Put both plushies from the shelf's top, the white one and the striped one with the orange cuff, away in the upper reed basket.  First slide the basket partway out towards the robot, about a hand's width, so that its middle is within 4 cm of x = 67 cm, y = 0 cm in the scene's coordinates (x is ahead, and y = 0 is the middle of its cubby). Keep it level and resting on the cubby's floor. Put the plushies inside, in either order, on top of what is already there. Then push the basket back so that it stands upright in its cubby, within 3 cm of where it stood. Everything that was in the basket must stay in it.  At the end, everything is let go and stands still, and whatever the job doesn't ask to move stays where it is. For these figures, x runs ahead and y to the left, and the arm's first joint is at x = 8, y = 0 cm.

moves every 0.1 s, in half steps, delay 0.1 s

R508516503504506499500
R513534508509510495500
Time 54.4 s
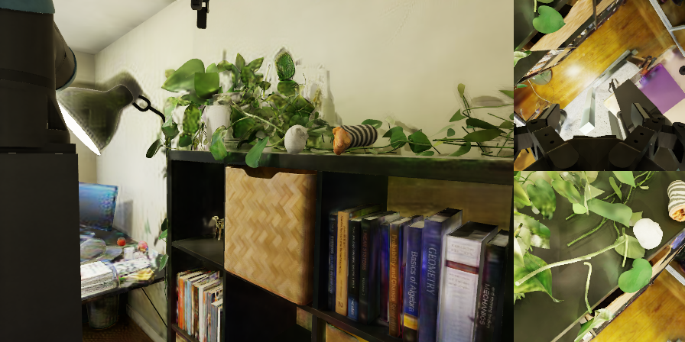C504 R467430417497600499506499400085

R530572517518522490500
R543604525524532487500
R556636533533542485460
R563658536537548481460
R569672539541552480460
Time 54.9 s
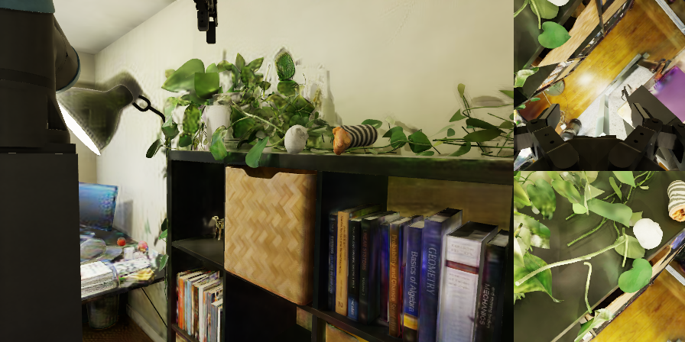C504 R473441420502600509494509401085

R571680539543554480490
R571682541544556478460
R571682541544556478472
R569682541544556478485
R567682540543556480485
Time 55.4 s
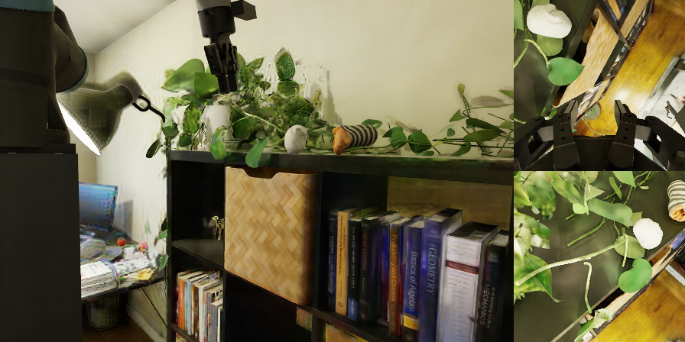C504 R485467426519594528470532410040

R567682542545554480495
R566684546547552483500
R565682550547550483500
R565684554549546485500
R555664551543540486500
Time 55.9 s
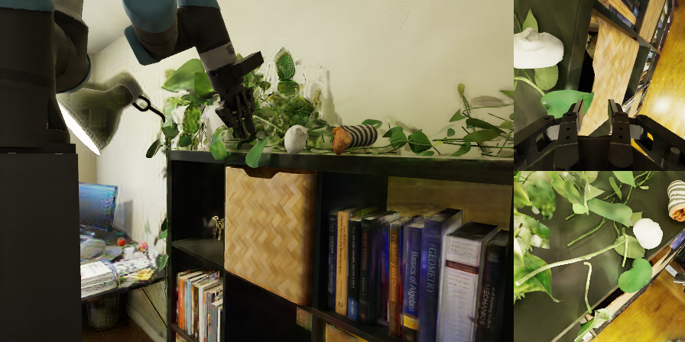C504 R496491433536585539454553429030

R544644547538532489500
R527608534527524492500
R513572522519514497500
R502542510510508499500
R499522506506504501500
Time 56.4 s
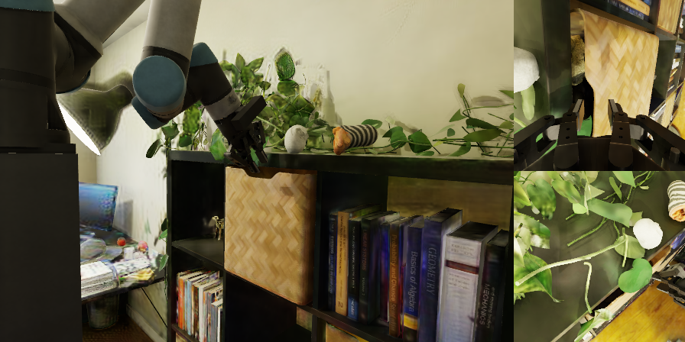C504 R503509439547575546448566446030

R497512504
R498506502
R498504502
R498500500
hold
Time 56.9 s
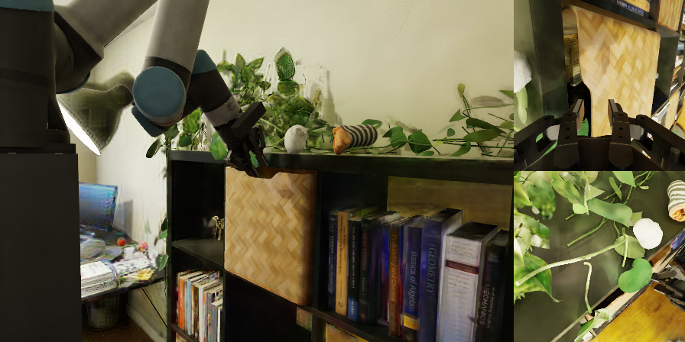C504 R503511439548574547447567448030

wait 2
R507508507501500496500
R516518516503498494500
R522530526505498493500
R530540533505498493500
R530544533505500495500
R530548531
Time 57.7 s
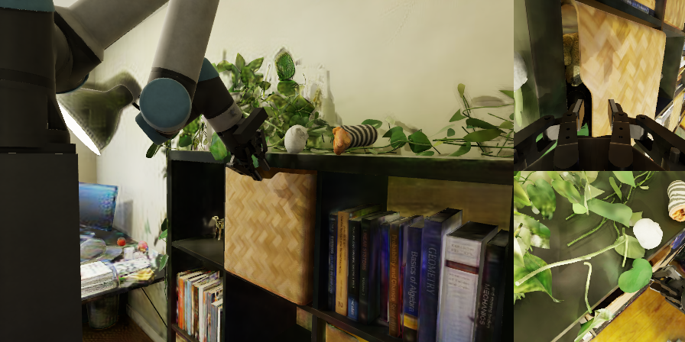C504 R505514442549572549449569449030

R524542526
R521538521
R514528514
R511520510
R507512505500500498470
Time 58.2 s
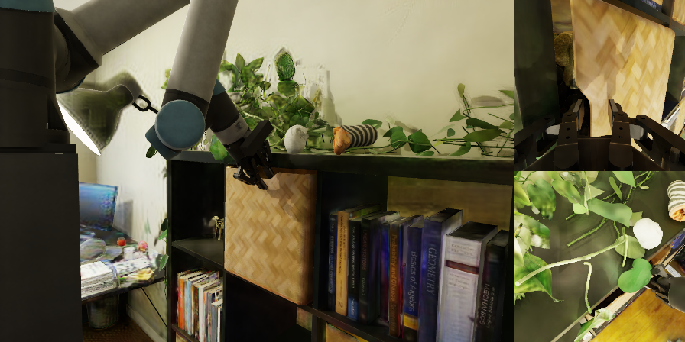C504 R508520445550571549449570450030

R504506503500500498470
R502504502500500498470
hold
R500502500500500500481
R500502500500500500481
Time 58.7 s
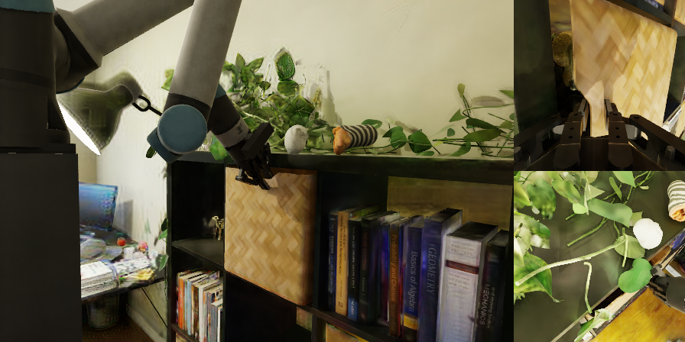C504 R509521446550571550450571450020

R493496493500500502481
R486490486
R475488476495500505490
R468488467491500509490
R465488462488500512490
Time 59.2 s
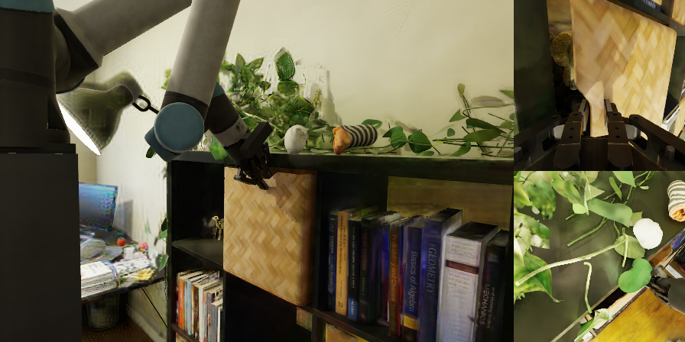C504 R507520445550572549449570450019

R464488458486500512490
R462488456486500514490
R462490456486500514490
R462490456486500514490
R462490456486500514490
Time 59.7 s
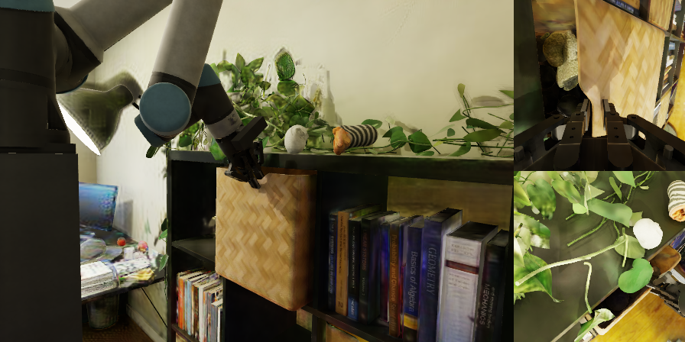C504 R502520439544578544444562445015

R460490456484500514490
R460490456484500514490
R460490456484500514490
R460490456486500514490
R460490454486500514490
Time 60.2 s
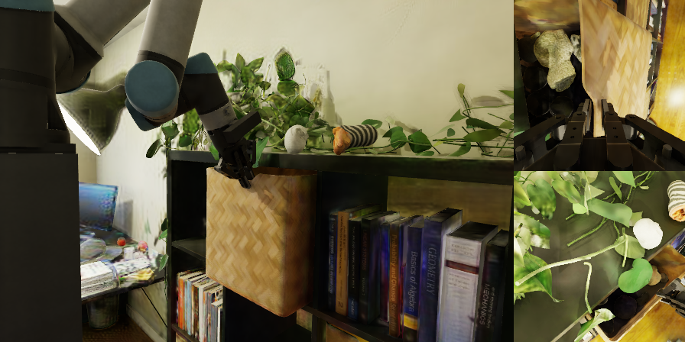C504 R495519432537585537440553440012

R460490454486500512490
R466492459488500510490
R469492463491500509490
R478492472493500507490
R485492480495500503490
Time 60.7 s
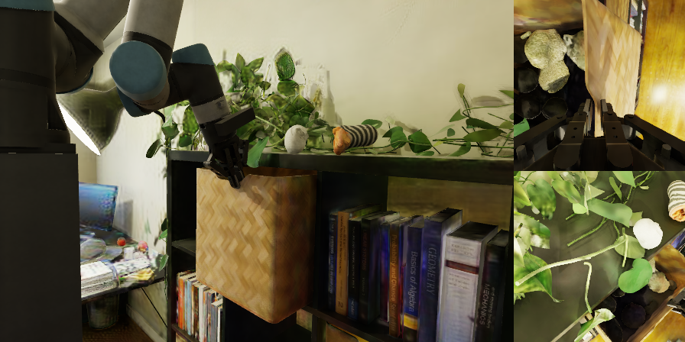C504 R490519426531590531436544437010

R490492486498500502521
R495494491498500500522
R499494494500500500522
R501494496500500498522
R502494498500500498514
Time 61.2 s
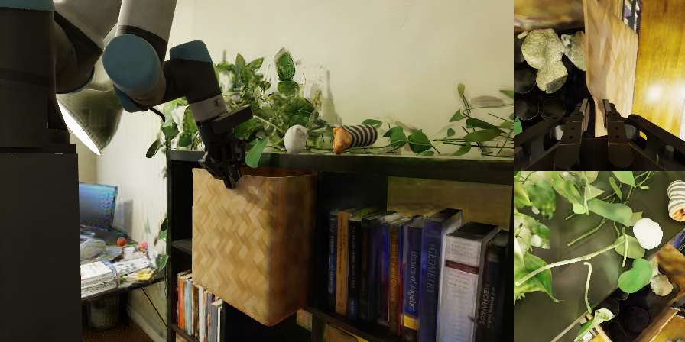C504 R488519424529591530435542436025

R500494498
R500496500
R500496500
hold
hold
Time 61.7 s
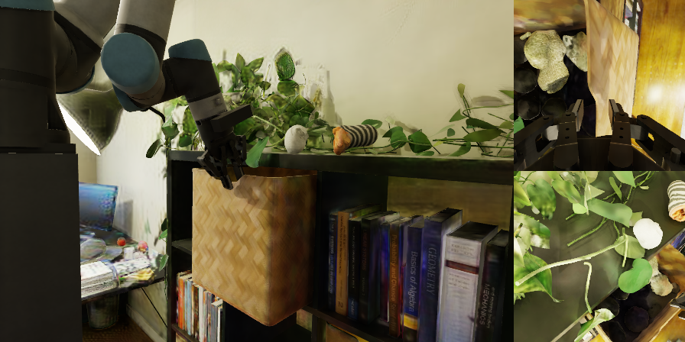C504 R488518424530591530436542436032

hold
R496484497
R493468493
R493440491498496500500
R492416489496490499500
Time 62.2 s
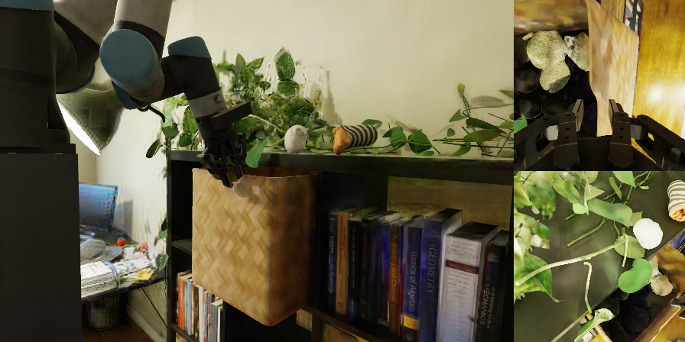C504 R488516423530591530436542436032

R507408497492470497540
R519408507487450494540
R534408517481428489540
R549408523478412487540
R558406529476402486540
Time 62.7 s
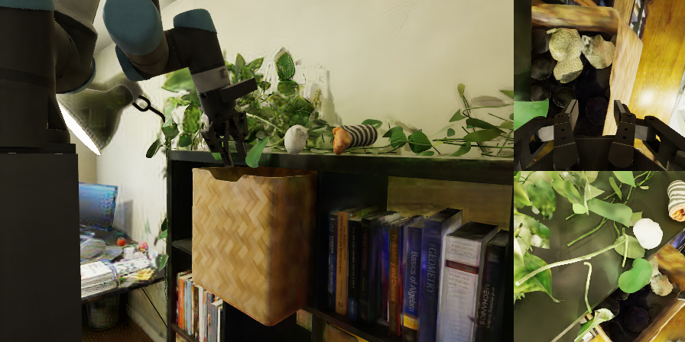C504 R489503424527591530450540423051

R562404531474394484527
R564404534474392484514
R566402534474390484513
R567406536472388484500
R569408539472388484500
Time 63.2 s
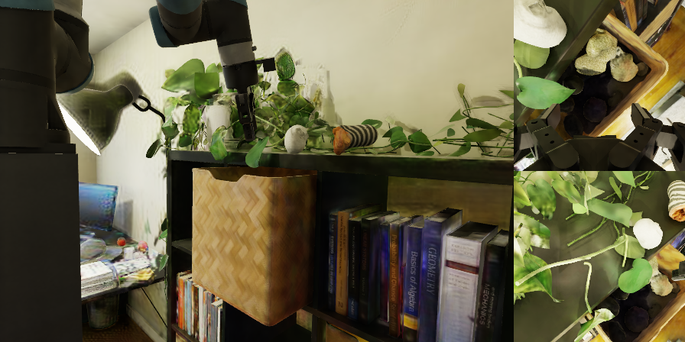C504 R499490428518594530500530405085

R576418544472388484500
R582428549472390484500
R592444558474392484500
R599460565474392484500
R599472567474400486500
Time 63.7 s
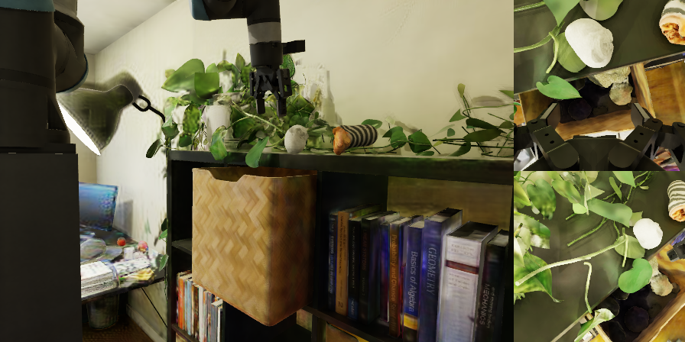C504 R510478434510596524555515418085

R597482567476406486500
R581490556479422489500
R566494546483438491500
R544498531488458496500
R527502520494474497500
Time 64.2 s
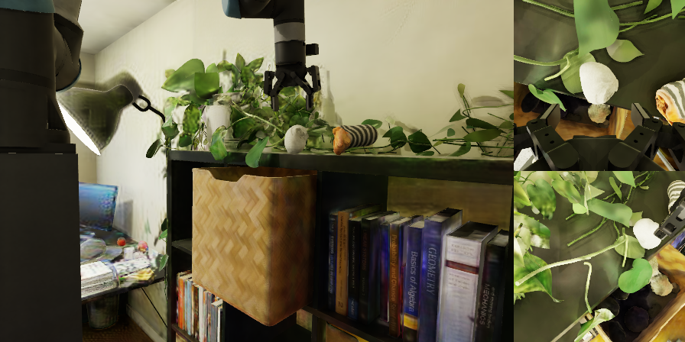C504 R523474443508598517586502449085

R514504512496486499500
R507504507498494500500
R503504505
R502504502
R502504502
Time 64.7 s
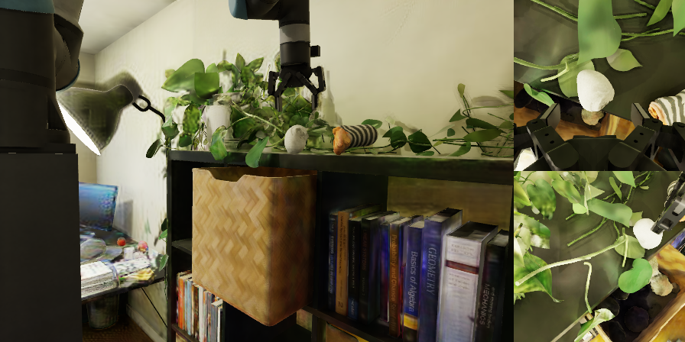C504 R526474445508599515590500456085

hold
hold
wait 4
R500514500500496500500
R500530502502490500500
R501552504502488500500
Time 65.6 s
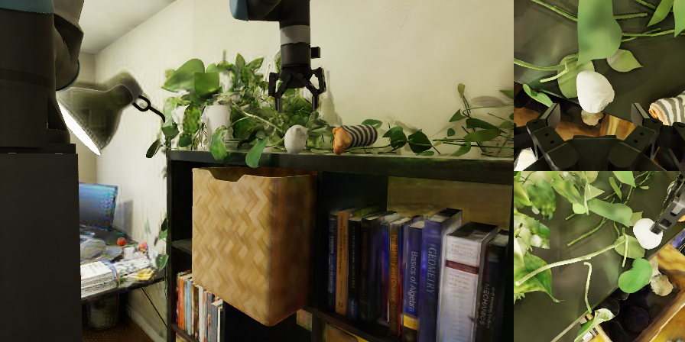C504 R526475445507599515590500457085

R501572506502484500500
R503584507500488500500
R505590509500492502500
R503584509
R502578510
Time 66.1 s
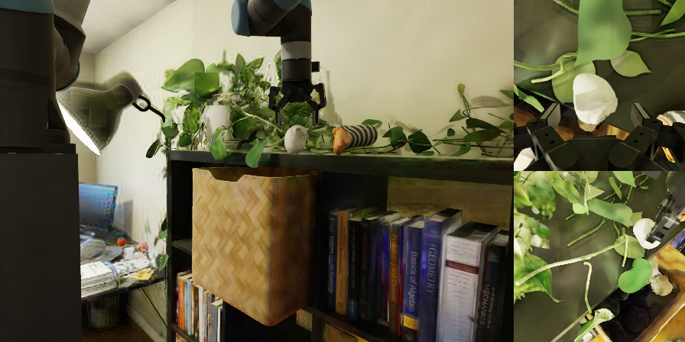C504 R527485446506599516593500463085

R501556508
R499538506
R497522504
R498512502
R498506500
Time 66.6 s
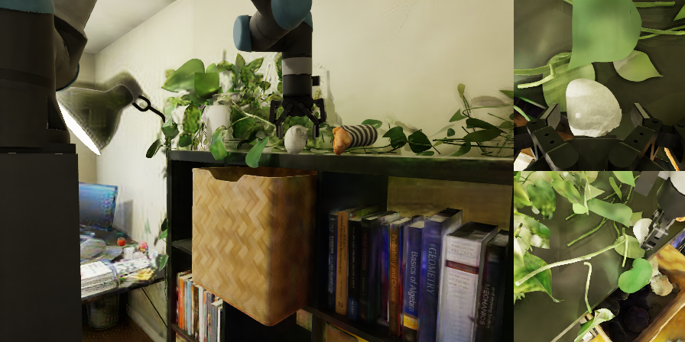C504 R527493447506599516593501463085

R498504500
hold
hold
hold
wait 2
R500498500500500498460
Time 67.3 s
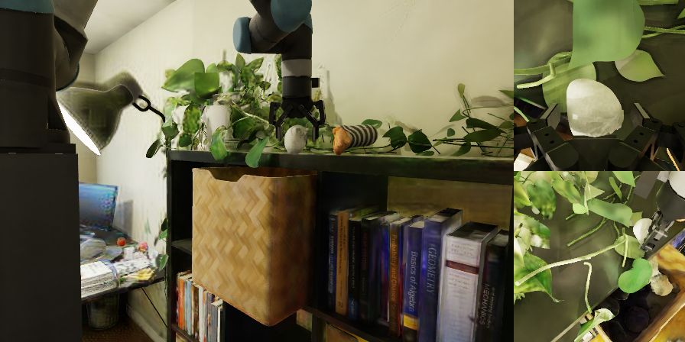C504 R527494447505599516593501463085

R500498500500500498460
R500496500500500498460
R500496500
R500494500500500500460
R500494500500500500460
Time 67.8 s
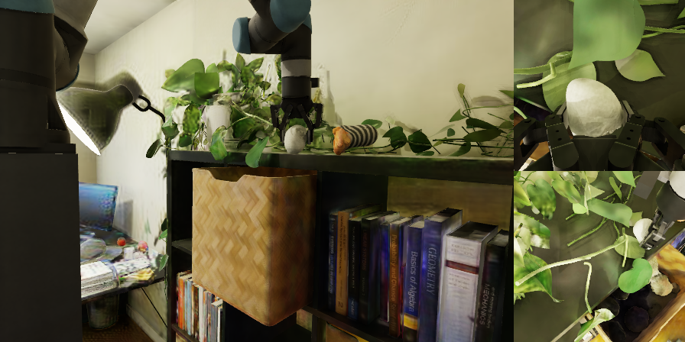C504 R527493447506599516593501463053

R500478500500500500460
R498460500500500500460
R485444494500508500460
R471432488500514500490
R437446474500530500490
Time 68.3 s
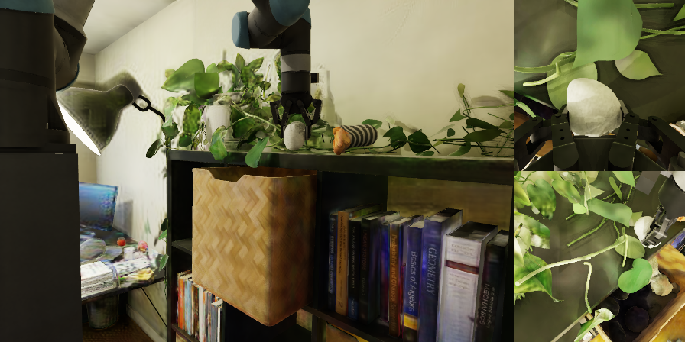C504 R526490447506599516593501462048

R407464462500542500490
R376484453500554500490
R356498446500562498490
R346522463500558498490
R343542479500550498490
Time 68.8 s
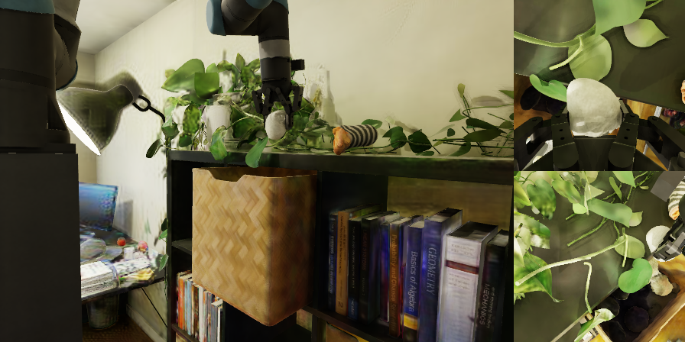C504 R512484442509599514582500443048

R351564508500536500490
R360580530500522500490
R385576538500512500490
R408568537500506500490
R437548527
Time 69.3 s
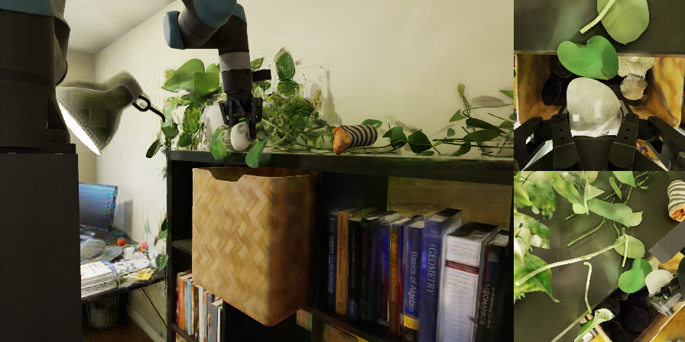C504 R491493443513598512571500429048

R463532517
R480520509
R489512504
R496508501
R498506500
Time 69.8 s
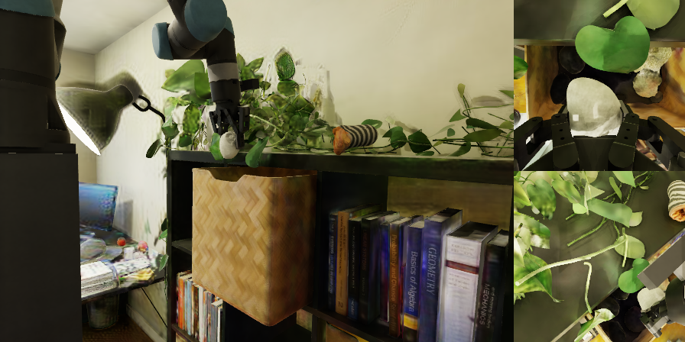C504 R485497445513598512570500429048

R498504500
hold
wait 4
R500518500
R500538498
R500578498
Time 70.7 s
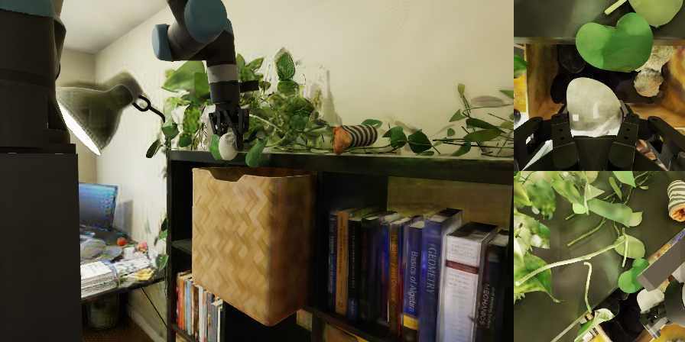C504 R484498445512598512570500429048

R498612498
R496632499
R494644499
R491634503
R489620506
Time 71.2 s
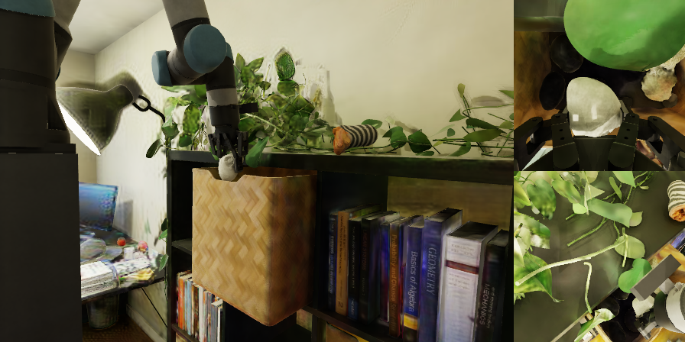C504 R484514445512598512570500429048

R489594506
R491574507
R495550505
R499534504
R501518504500500500524
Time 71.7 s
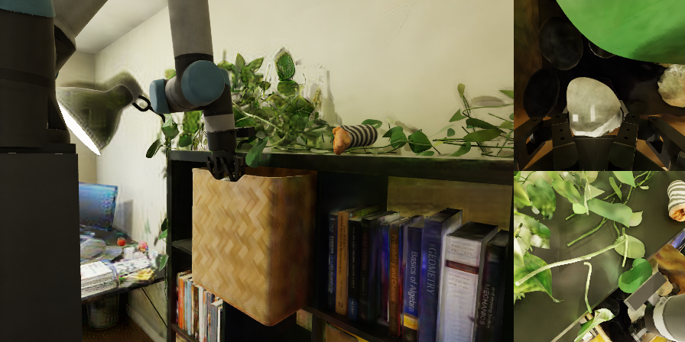C504 R482528446512599512570500429048

R504508503500500500524
R504502503500500500524
R504500503500500498524
R502500502500500498521
R502500502500500498506
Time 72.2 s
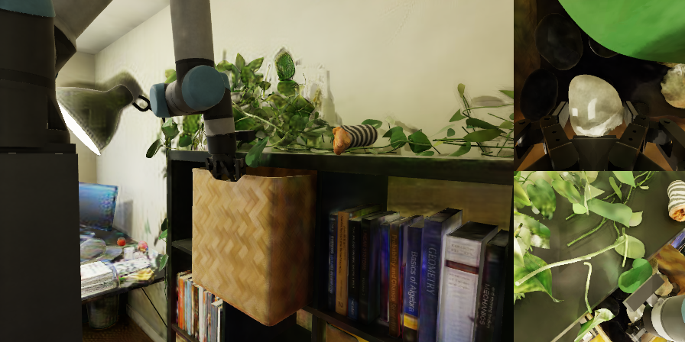C504 R482530446512599512570500429069

hold
hold
hold
R500482500
R498464498
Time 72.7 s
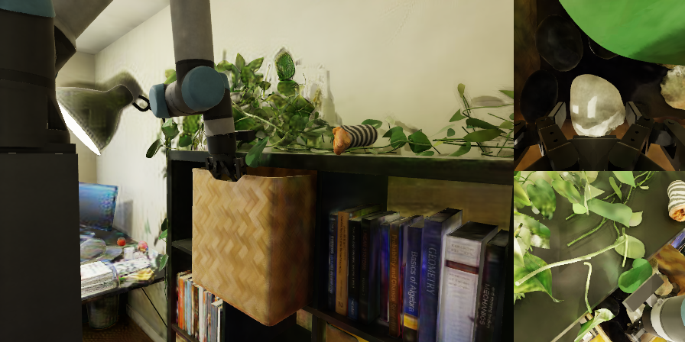C504 R483530446513598512570499429072

R497422495
R495386493
R500348488500502502500
R505324482500504502500
R527318466500512502513
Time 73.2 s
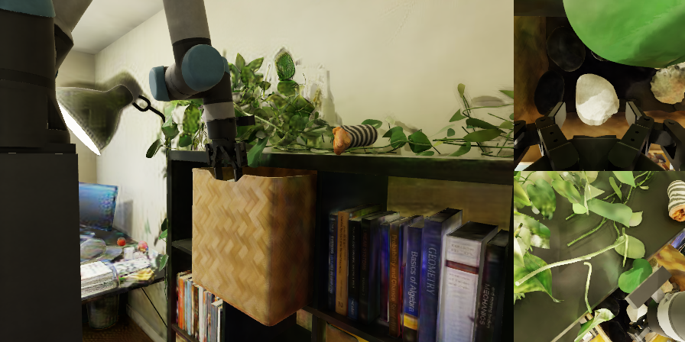C504 R483518446513598512570499429072

R550320451502518500513
R583342433502528500513
R609364419502534500513
R627384410500540500500
R640398403500544500500
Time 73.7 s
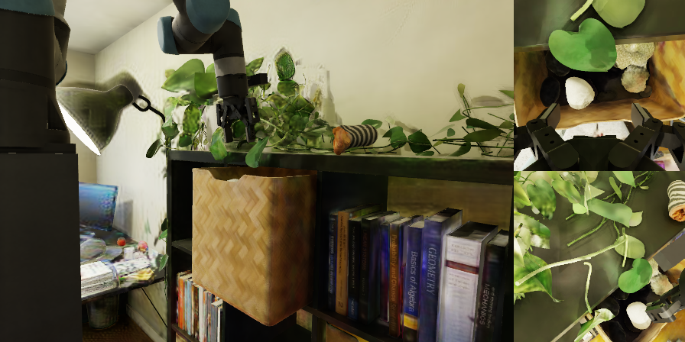C504 R492493439513599511562500422085

R650408405500546500500
R657414406500546500500
R669426422500546500500
R677436435500544500500
R688454459500540500500
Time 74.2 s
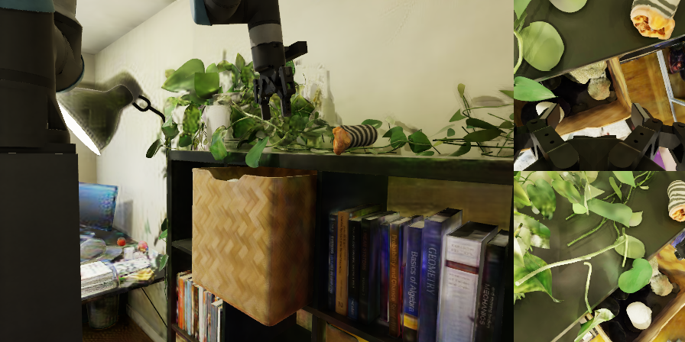C504 R514480426516599507543500410085

R695466478500538500500
R689478492500534500500
R682484501500530502500
R651490502500524502500
R621494502502518502500
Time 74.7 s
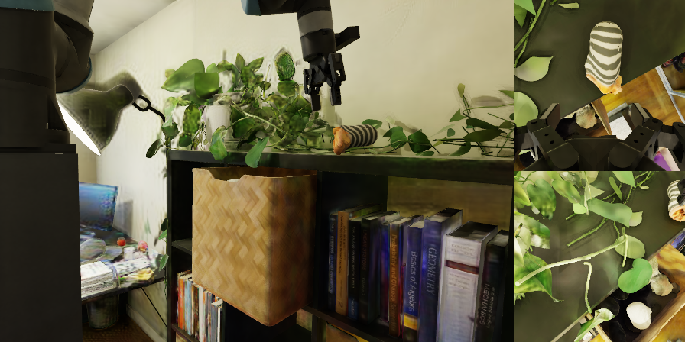C504 R542475423517598504525500403085

R581496500502512500500
R549498499500508500500
R527498498
R512500498
R507500497
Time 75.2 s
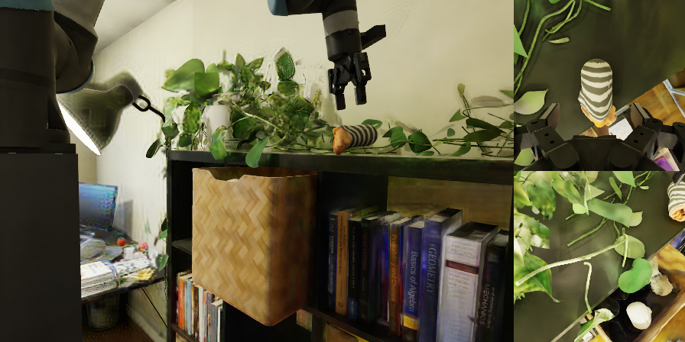C504 R555474423517598503519500402085

hold
hold
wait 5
R496516499500498500500
R494530499500496500500
R494554499500494500500
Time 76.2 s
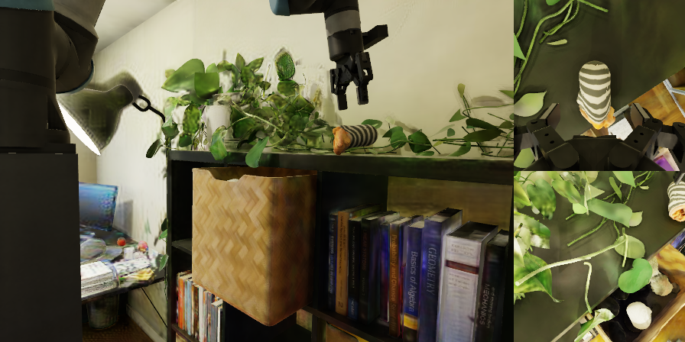C504 R555475423517599503518500402085

R494572499502492502500
R500582500502494502500
R504588503
R506582503
R508576503
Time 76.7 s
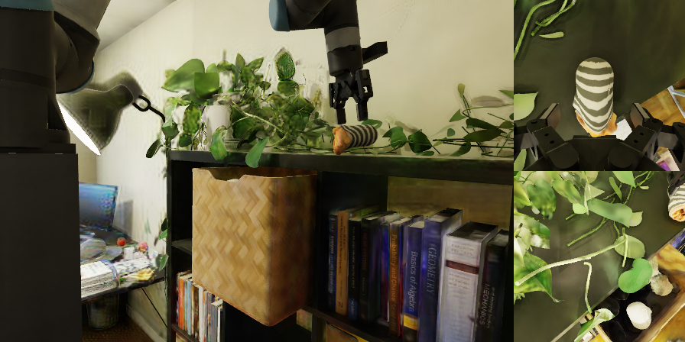C504 R555484423516599504521501402085

R506556503
R502536502
R500522502
R498512502
R498508500
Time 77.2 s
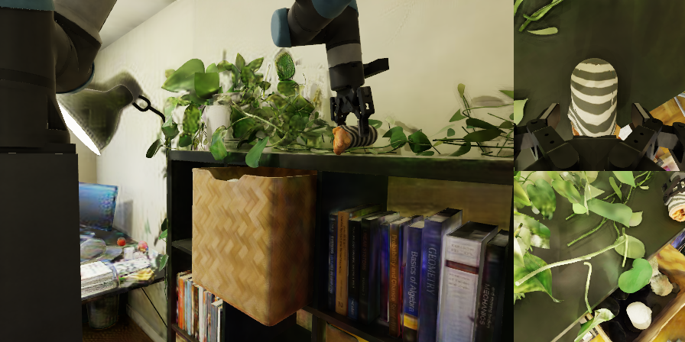C504 R556492423516599504521501402085

R498504500
R498504500
hold
hold
hold
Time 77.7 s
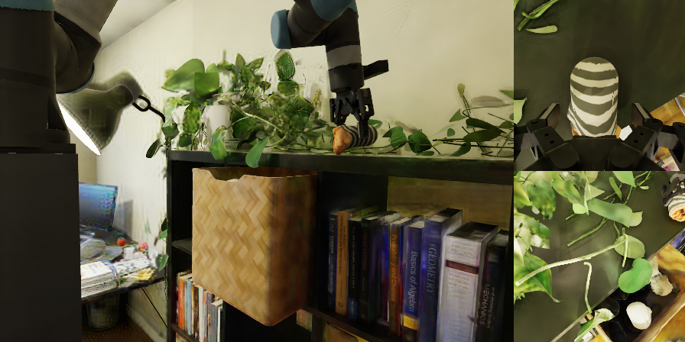C504 R556493423516599504521501402085

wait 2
R500498500500500500460
R500498500500500500460
R500496500500500500460
hold
R500496500500500500460
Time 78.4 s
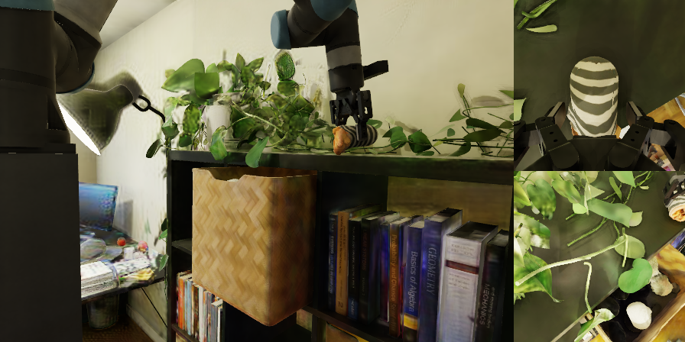C504 R556493423516599504521501402066

R502494500500500498460
R500476502500500498460
R500456502500500498460
R480440511500500500460
R462430523
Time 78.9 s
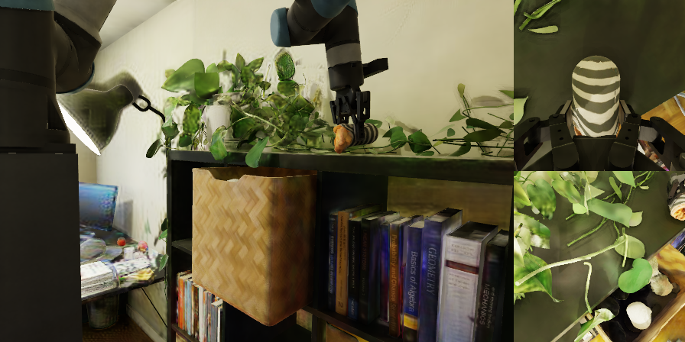C504 R556491423516599504521501402052

R421442543
R386458562
R359476564498486498490
R341488561498472498490
R341496539498446498490
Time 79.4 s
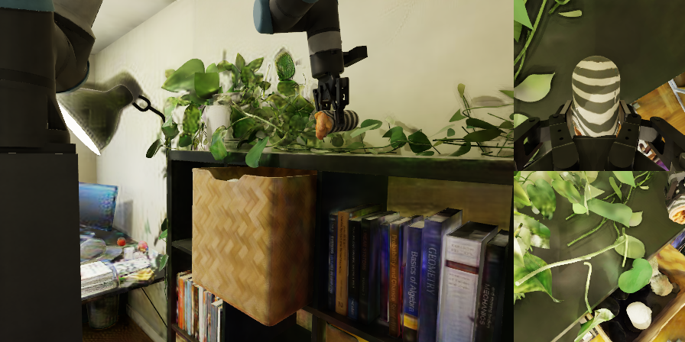C504 R544483429515599504523501403052

R345500520500424498490
R352502502500406498490
R356502493500396498490
R367516486500402498490
R377530486500414498490
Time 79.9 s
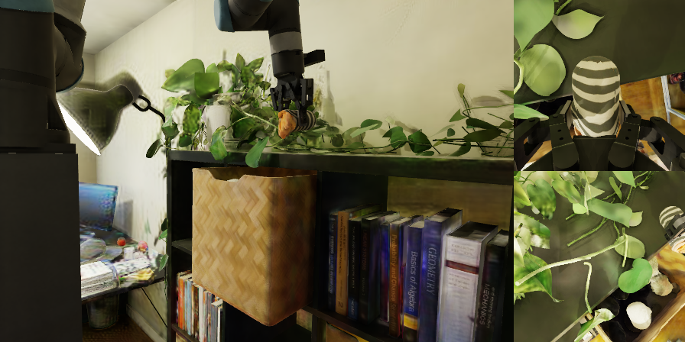C504 R521483432513599510558500418052

R403544486500438498490
R425552489500458498490
R451542493500476498490
R470530496500488500490
R484518498500494500490
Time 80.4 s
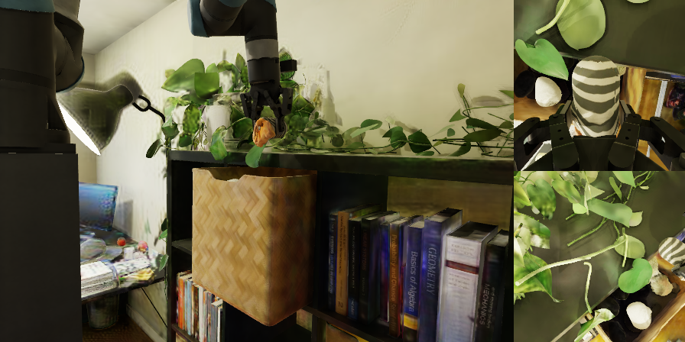C504 R507489430510599514580500440052

R492510499
R496506499
R496504499
R498504500
hold
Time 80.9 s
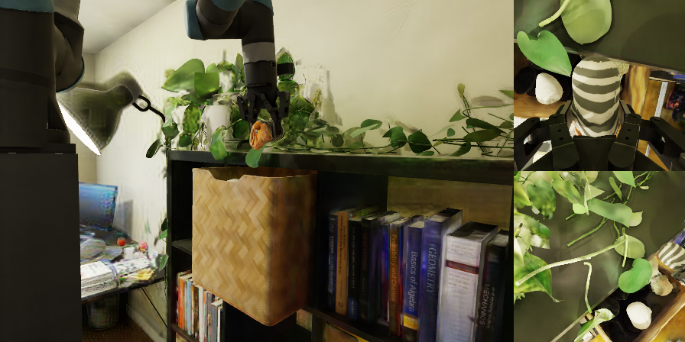C504 R505490430510599514581500442052

hold
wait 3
R500518500
R500536500
R500574500
R500608500
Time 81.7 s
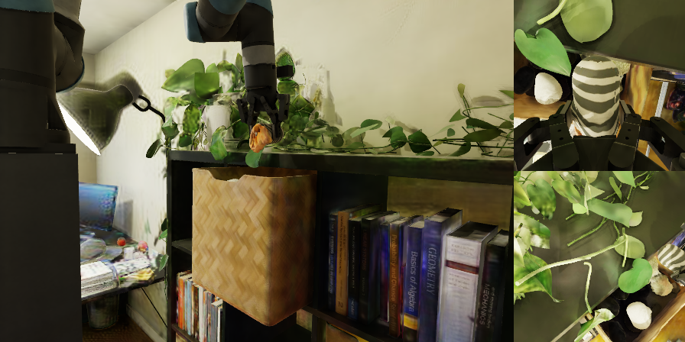C504 R505493430510599514581500442052

R500636500
R500656500
R496656501
R490654502
R481634503
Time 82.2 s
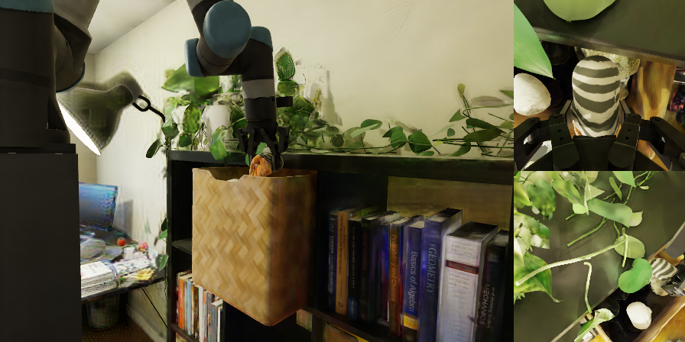C504 R505512430510599514581500442052

R477616505
R479590505
R483570504
R488548502
R491532503
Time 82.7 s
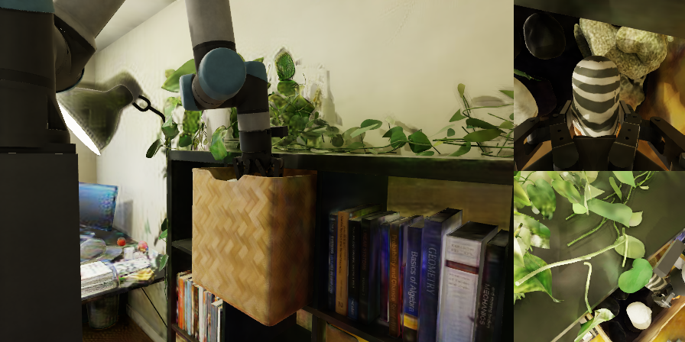C504 R503529431510599514581500442052

R496518501500500500521
R498508502500500500521
R498504500500500500521
R500500500500500500521
R500500500500500500518
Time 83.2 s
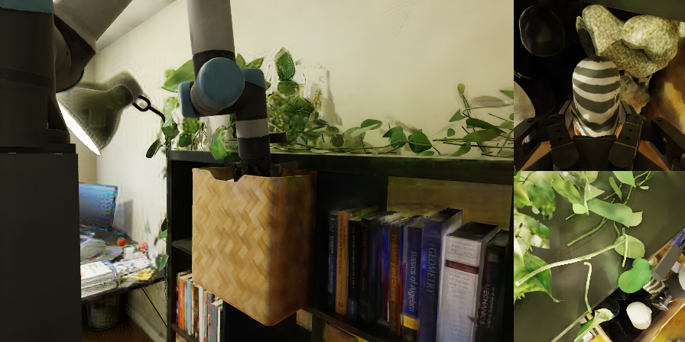C504 R502532431510599514581500442063

hold
hold
hold
hold
hold
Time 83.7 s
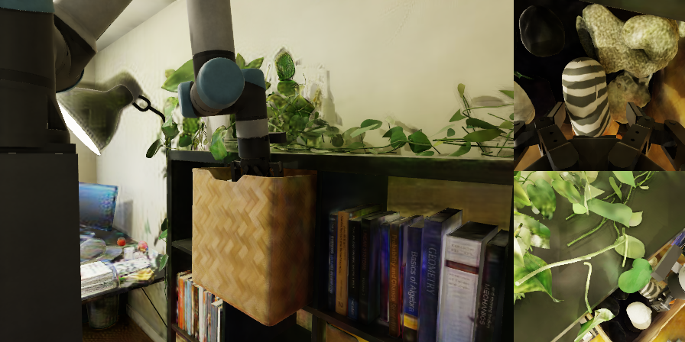C504 R502532431510599514581500442073

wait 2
R498480500
R494462499
R490420499
R484382498
R471362494500502498500
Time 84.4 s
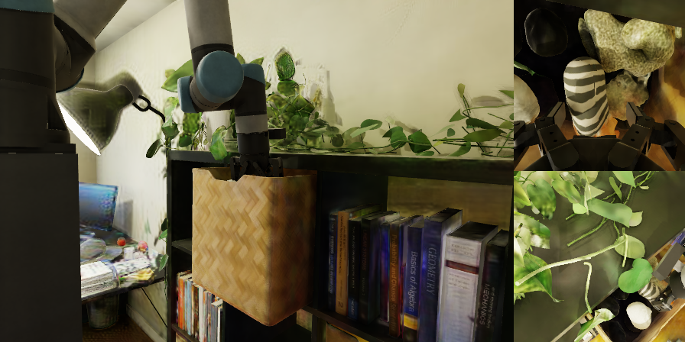C504 R502528431510599514581500442073

R459352490500504498500
R427380475503512496500
R400410463505518495500
R379452456509524493500
R366486450511528492500
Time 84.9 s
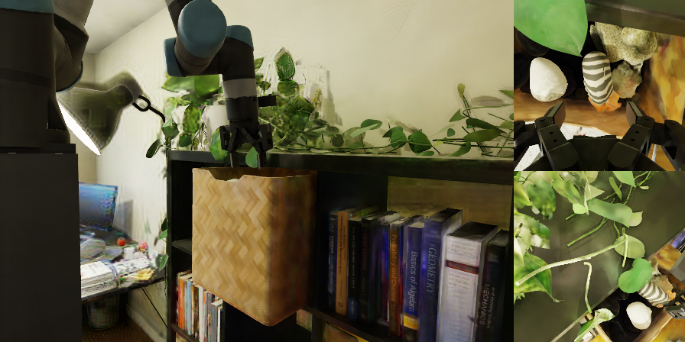C504 R494509428511598514579500439073

R387530461512526490500
R409566470514522488500
R445608490514516486500
R473640502514510486500
R494658513514506486500
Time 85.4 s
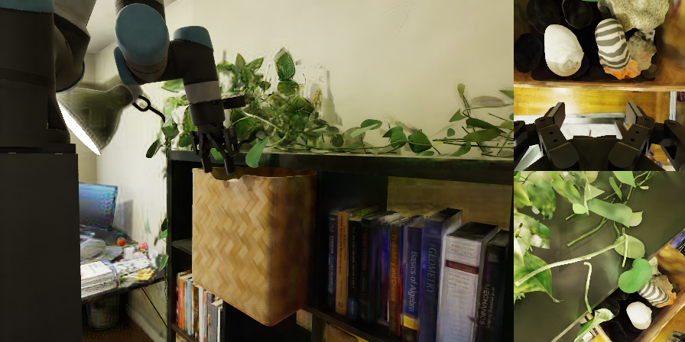C504 R478515423518597519571500430073

R504666517514502486500
R506646517512500488500
R506622513510500489500
R503582509507500493500
R501552504505500495500
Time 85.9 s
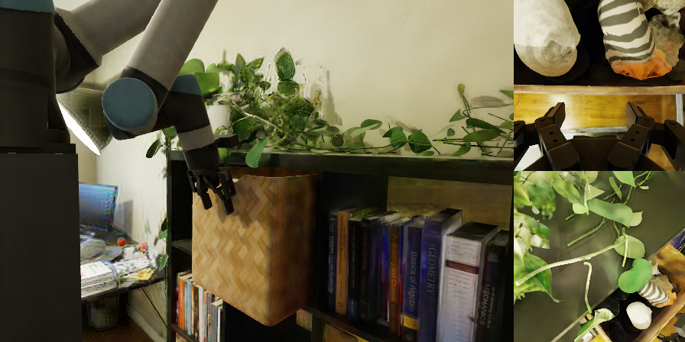C504 R479537426525594525570500429073

R502528502
R502514500
R504506501
hold
hold
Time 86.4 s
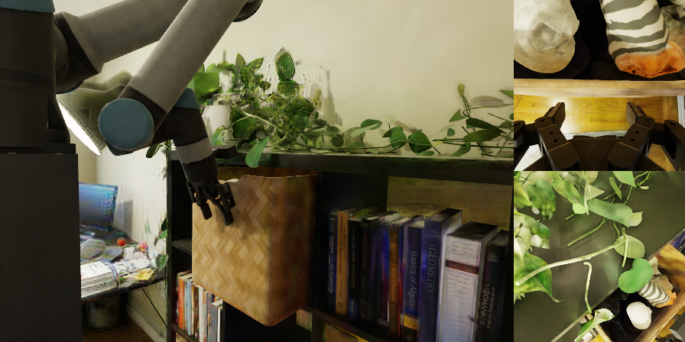C504 R478542426526593526570500429073

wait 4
R503498505
R507498509502502498500
R510498512
R514498514
R516498516503500496500
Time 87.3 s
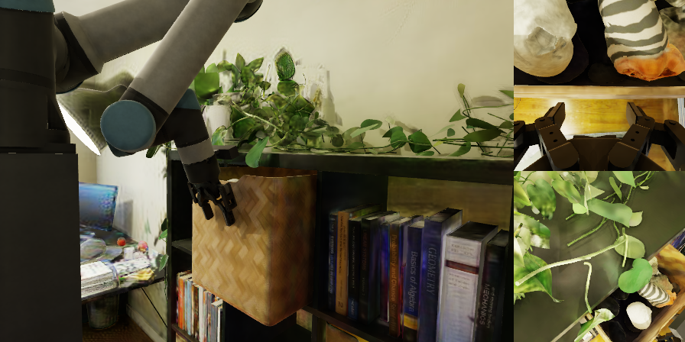C504 R480542427527593526570500429073

R518498517
R519498521505500497500
R523498524505500495500
R526496526505500495500
R528496530505500495500
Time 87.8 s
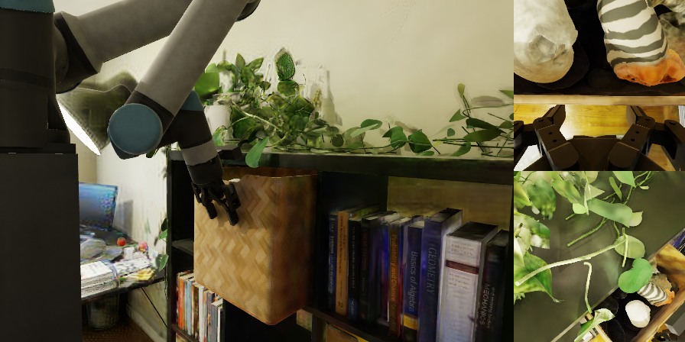C504 R482542429528592528570500428073

R530496531507500495500
R532496533507500493500
R532494533507500493500
R532494533507500493500
R532494533505500493500
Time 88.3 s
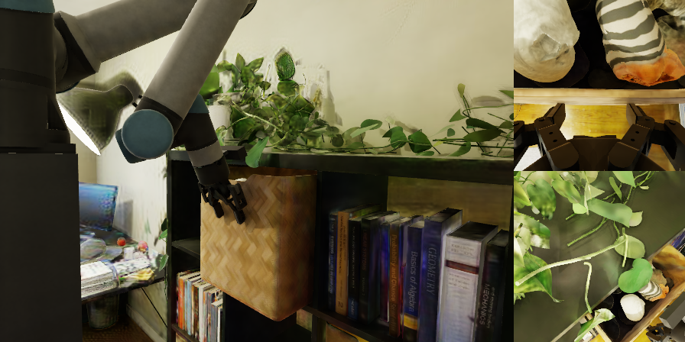C504 R486542433531590530570500428073

R532494533505500493500
R532494533505500493500
R532494533507500493500
R532494533507500493500
R531494535507500493500
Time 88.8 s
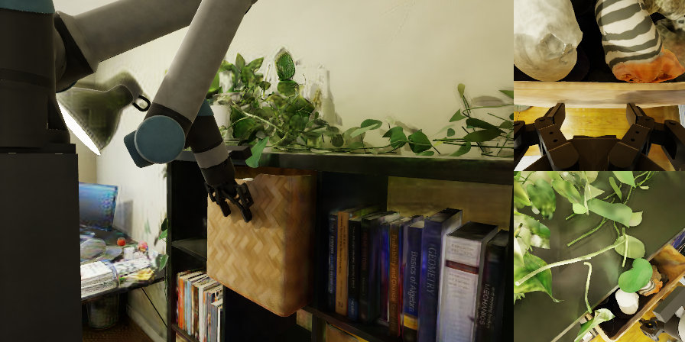C504 R490542437533589532570500428073

R531494535507500493500
R531496535505500495500
R531496535505500495500
R532496533505500495500
R532496533507500493500
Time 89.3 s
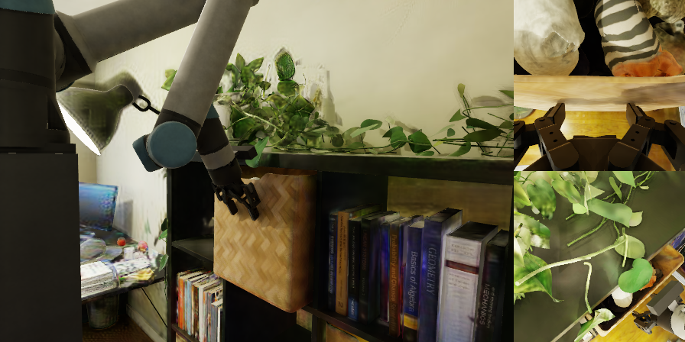C504 R494542442536587535570500428073

R532494533507500493500
R532494533507500493500
R530496533507500493500
R530496533505500495500
R530498533505500495500
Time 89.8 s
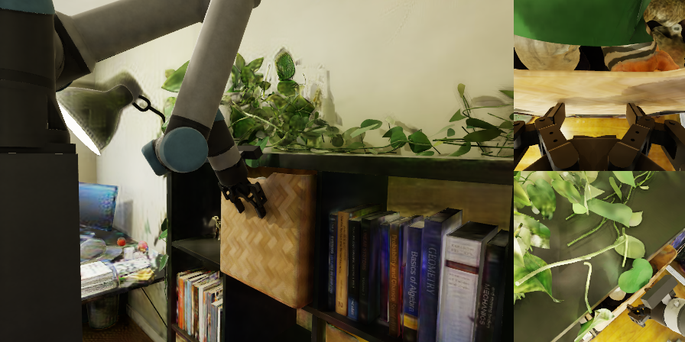C504 R499542446539584537570500428073

R524498530505500495500
R521498525505500495500
R506494511
R494490499502500498500
R473472478497500504512
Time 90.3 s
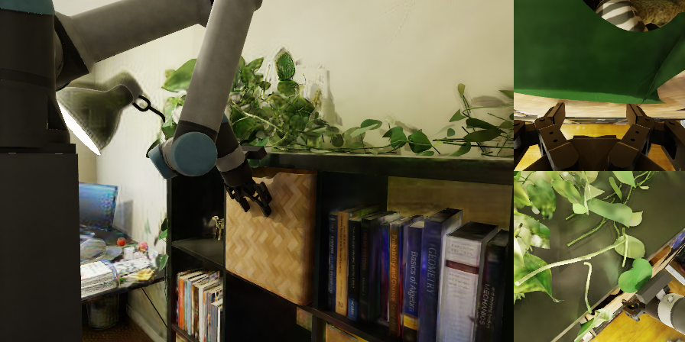C504 R502541450541583539569500428073

R454454459493500507512
R436436440490500511512
R426422428486500514512
R429428433488500512500
R436436440488500512500
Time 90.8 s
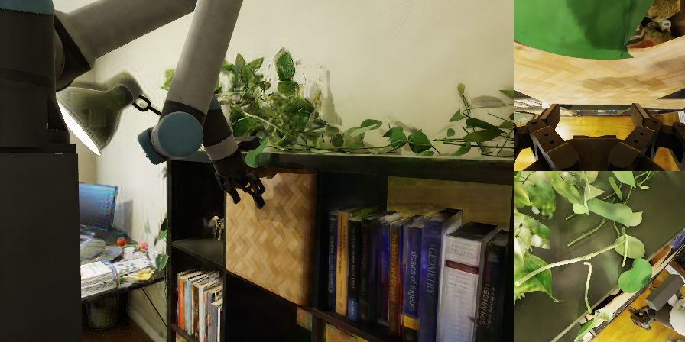C504 R496535444537585536570500428085

R454454457493500509500
R472470474495500505500
R484482485
R491490493
R495494495
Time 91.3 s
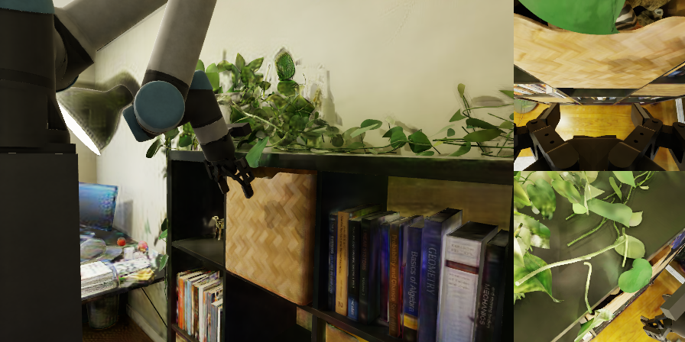C504 R489528438534588533570500428085

R496496497
hold
hold
hold
hold
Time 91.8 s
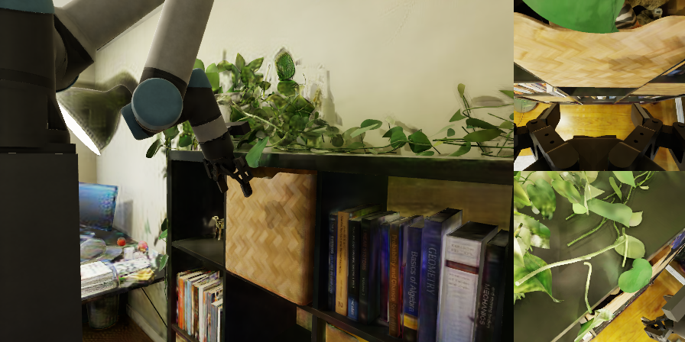C504 R489527437533588533570500428085

hold
hold
hold
hold
hold
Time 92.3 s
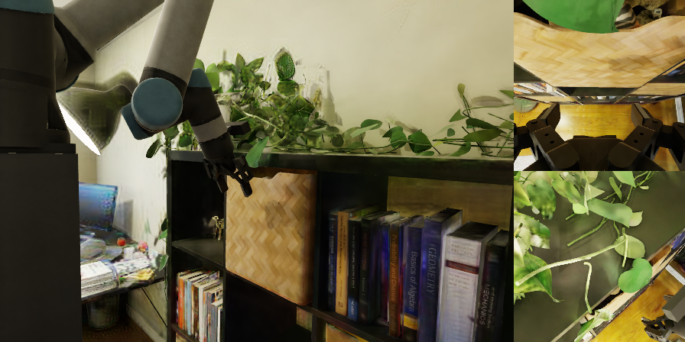C504 R489527437533588533570500428085

hold
hold
hold
hold
hold
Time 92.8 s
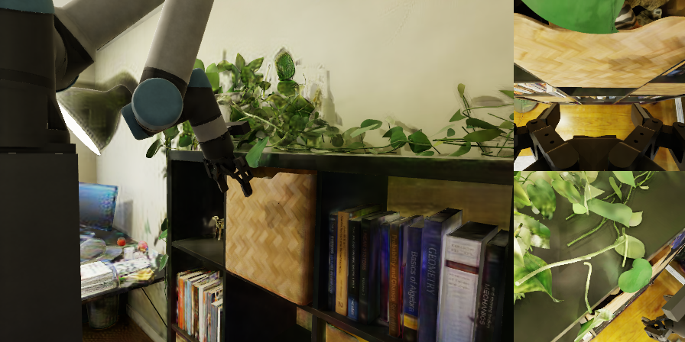C504 R489527437534588533570500428085

done
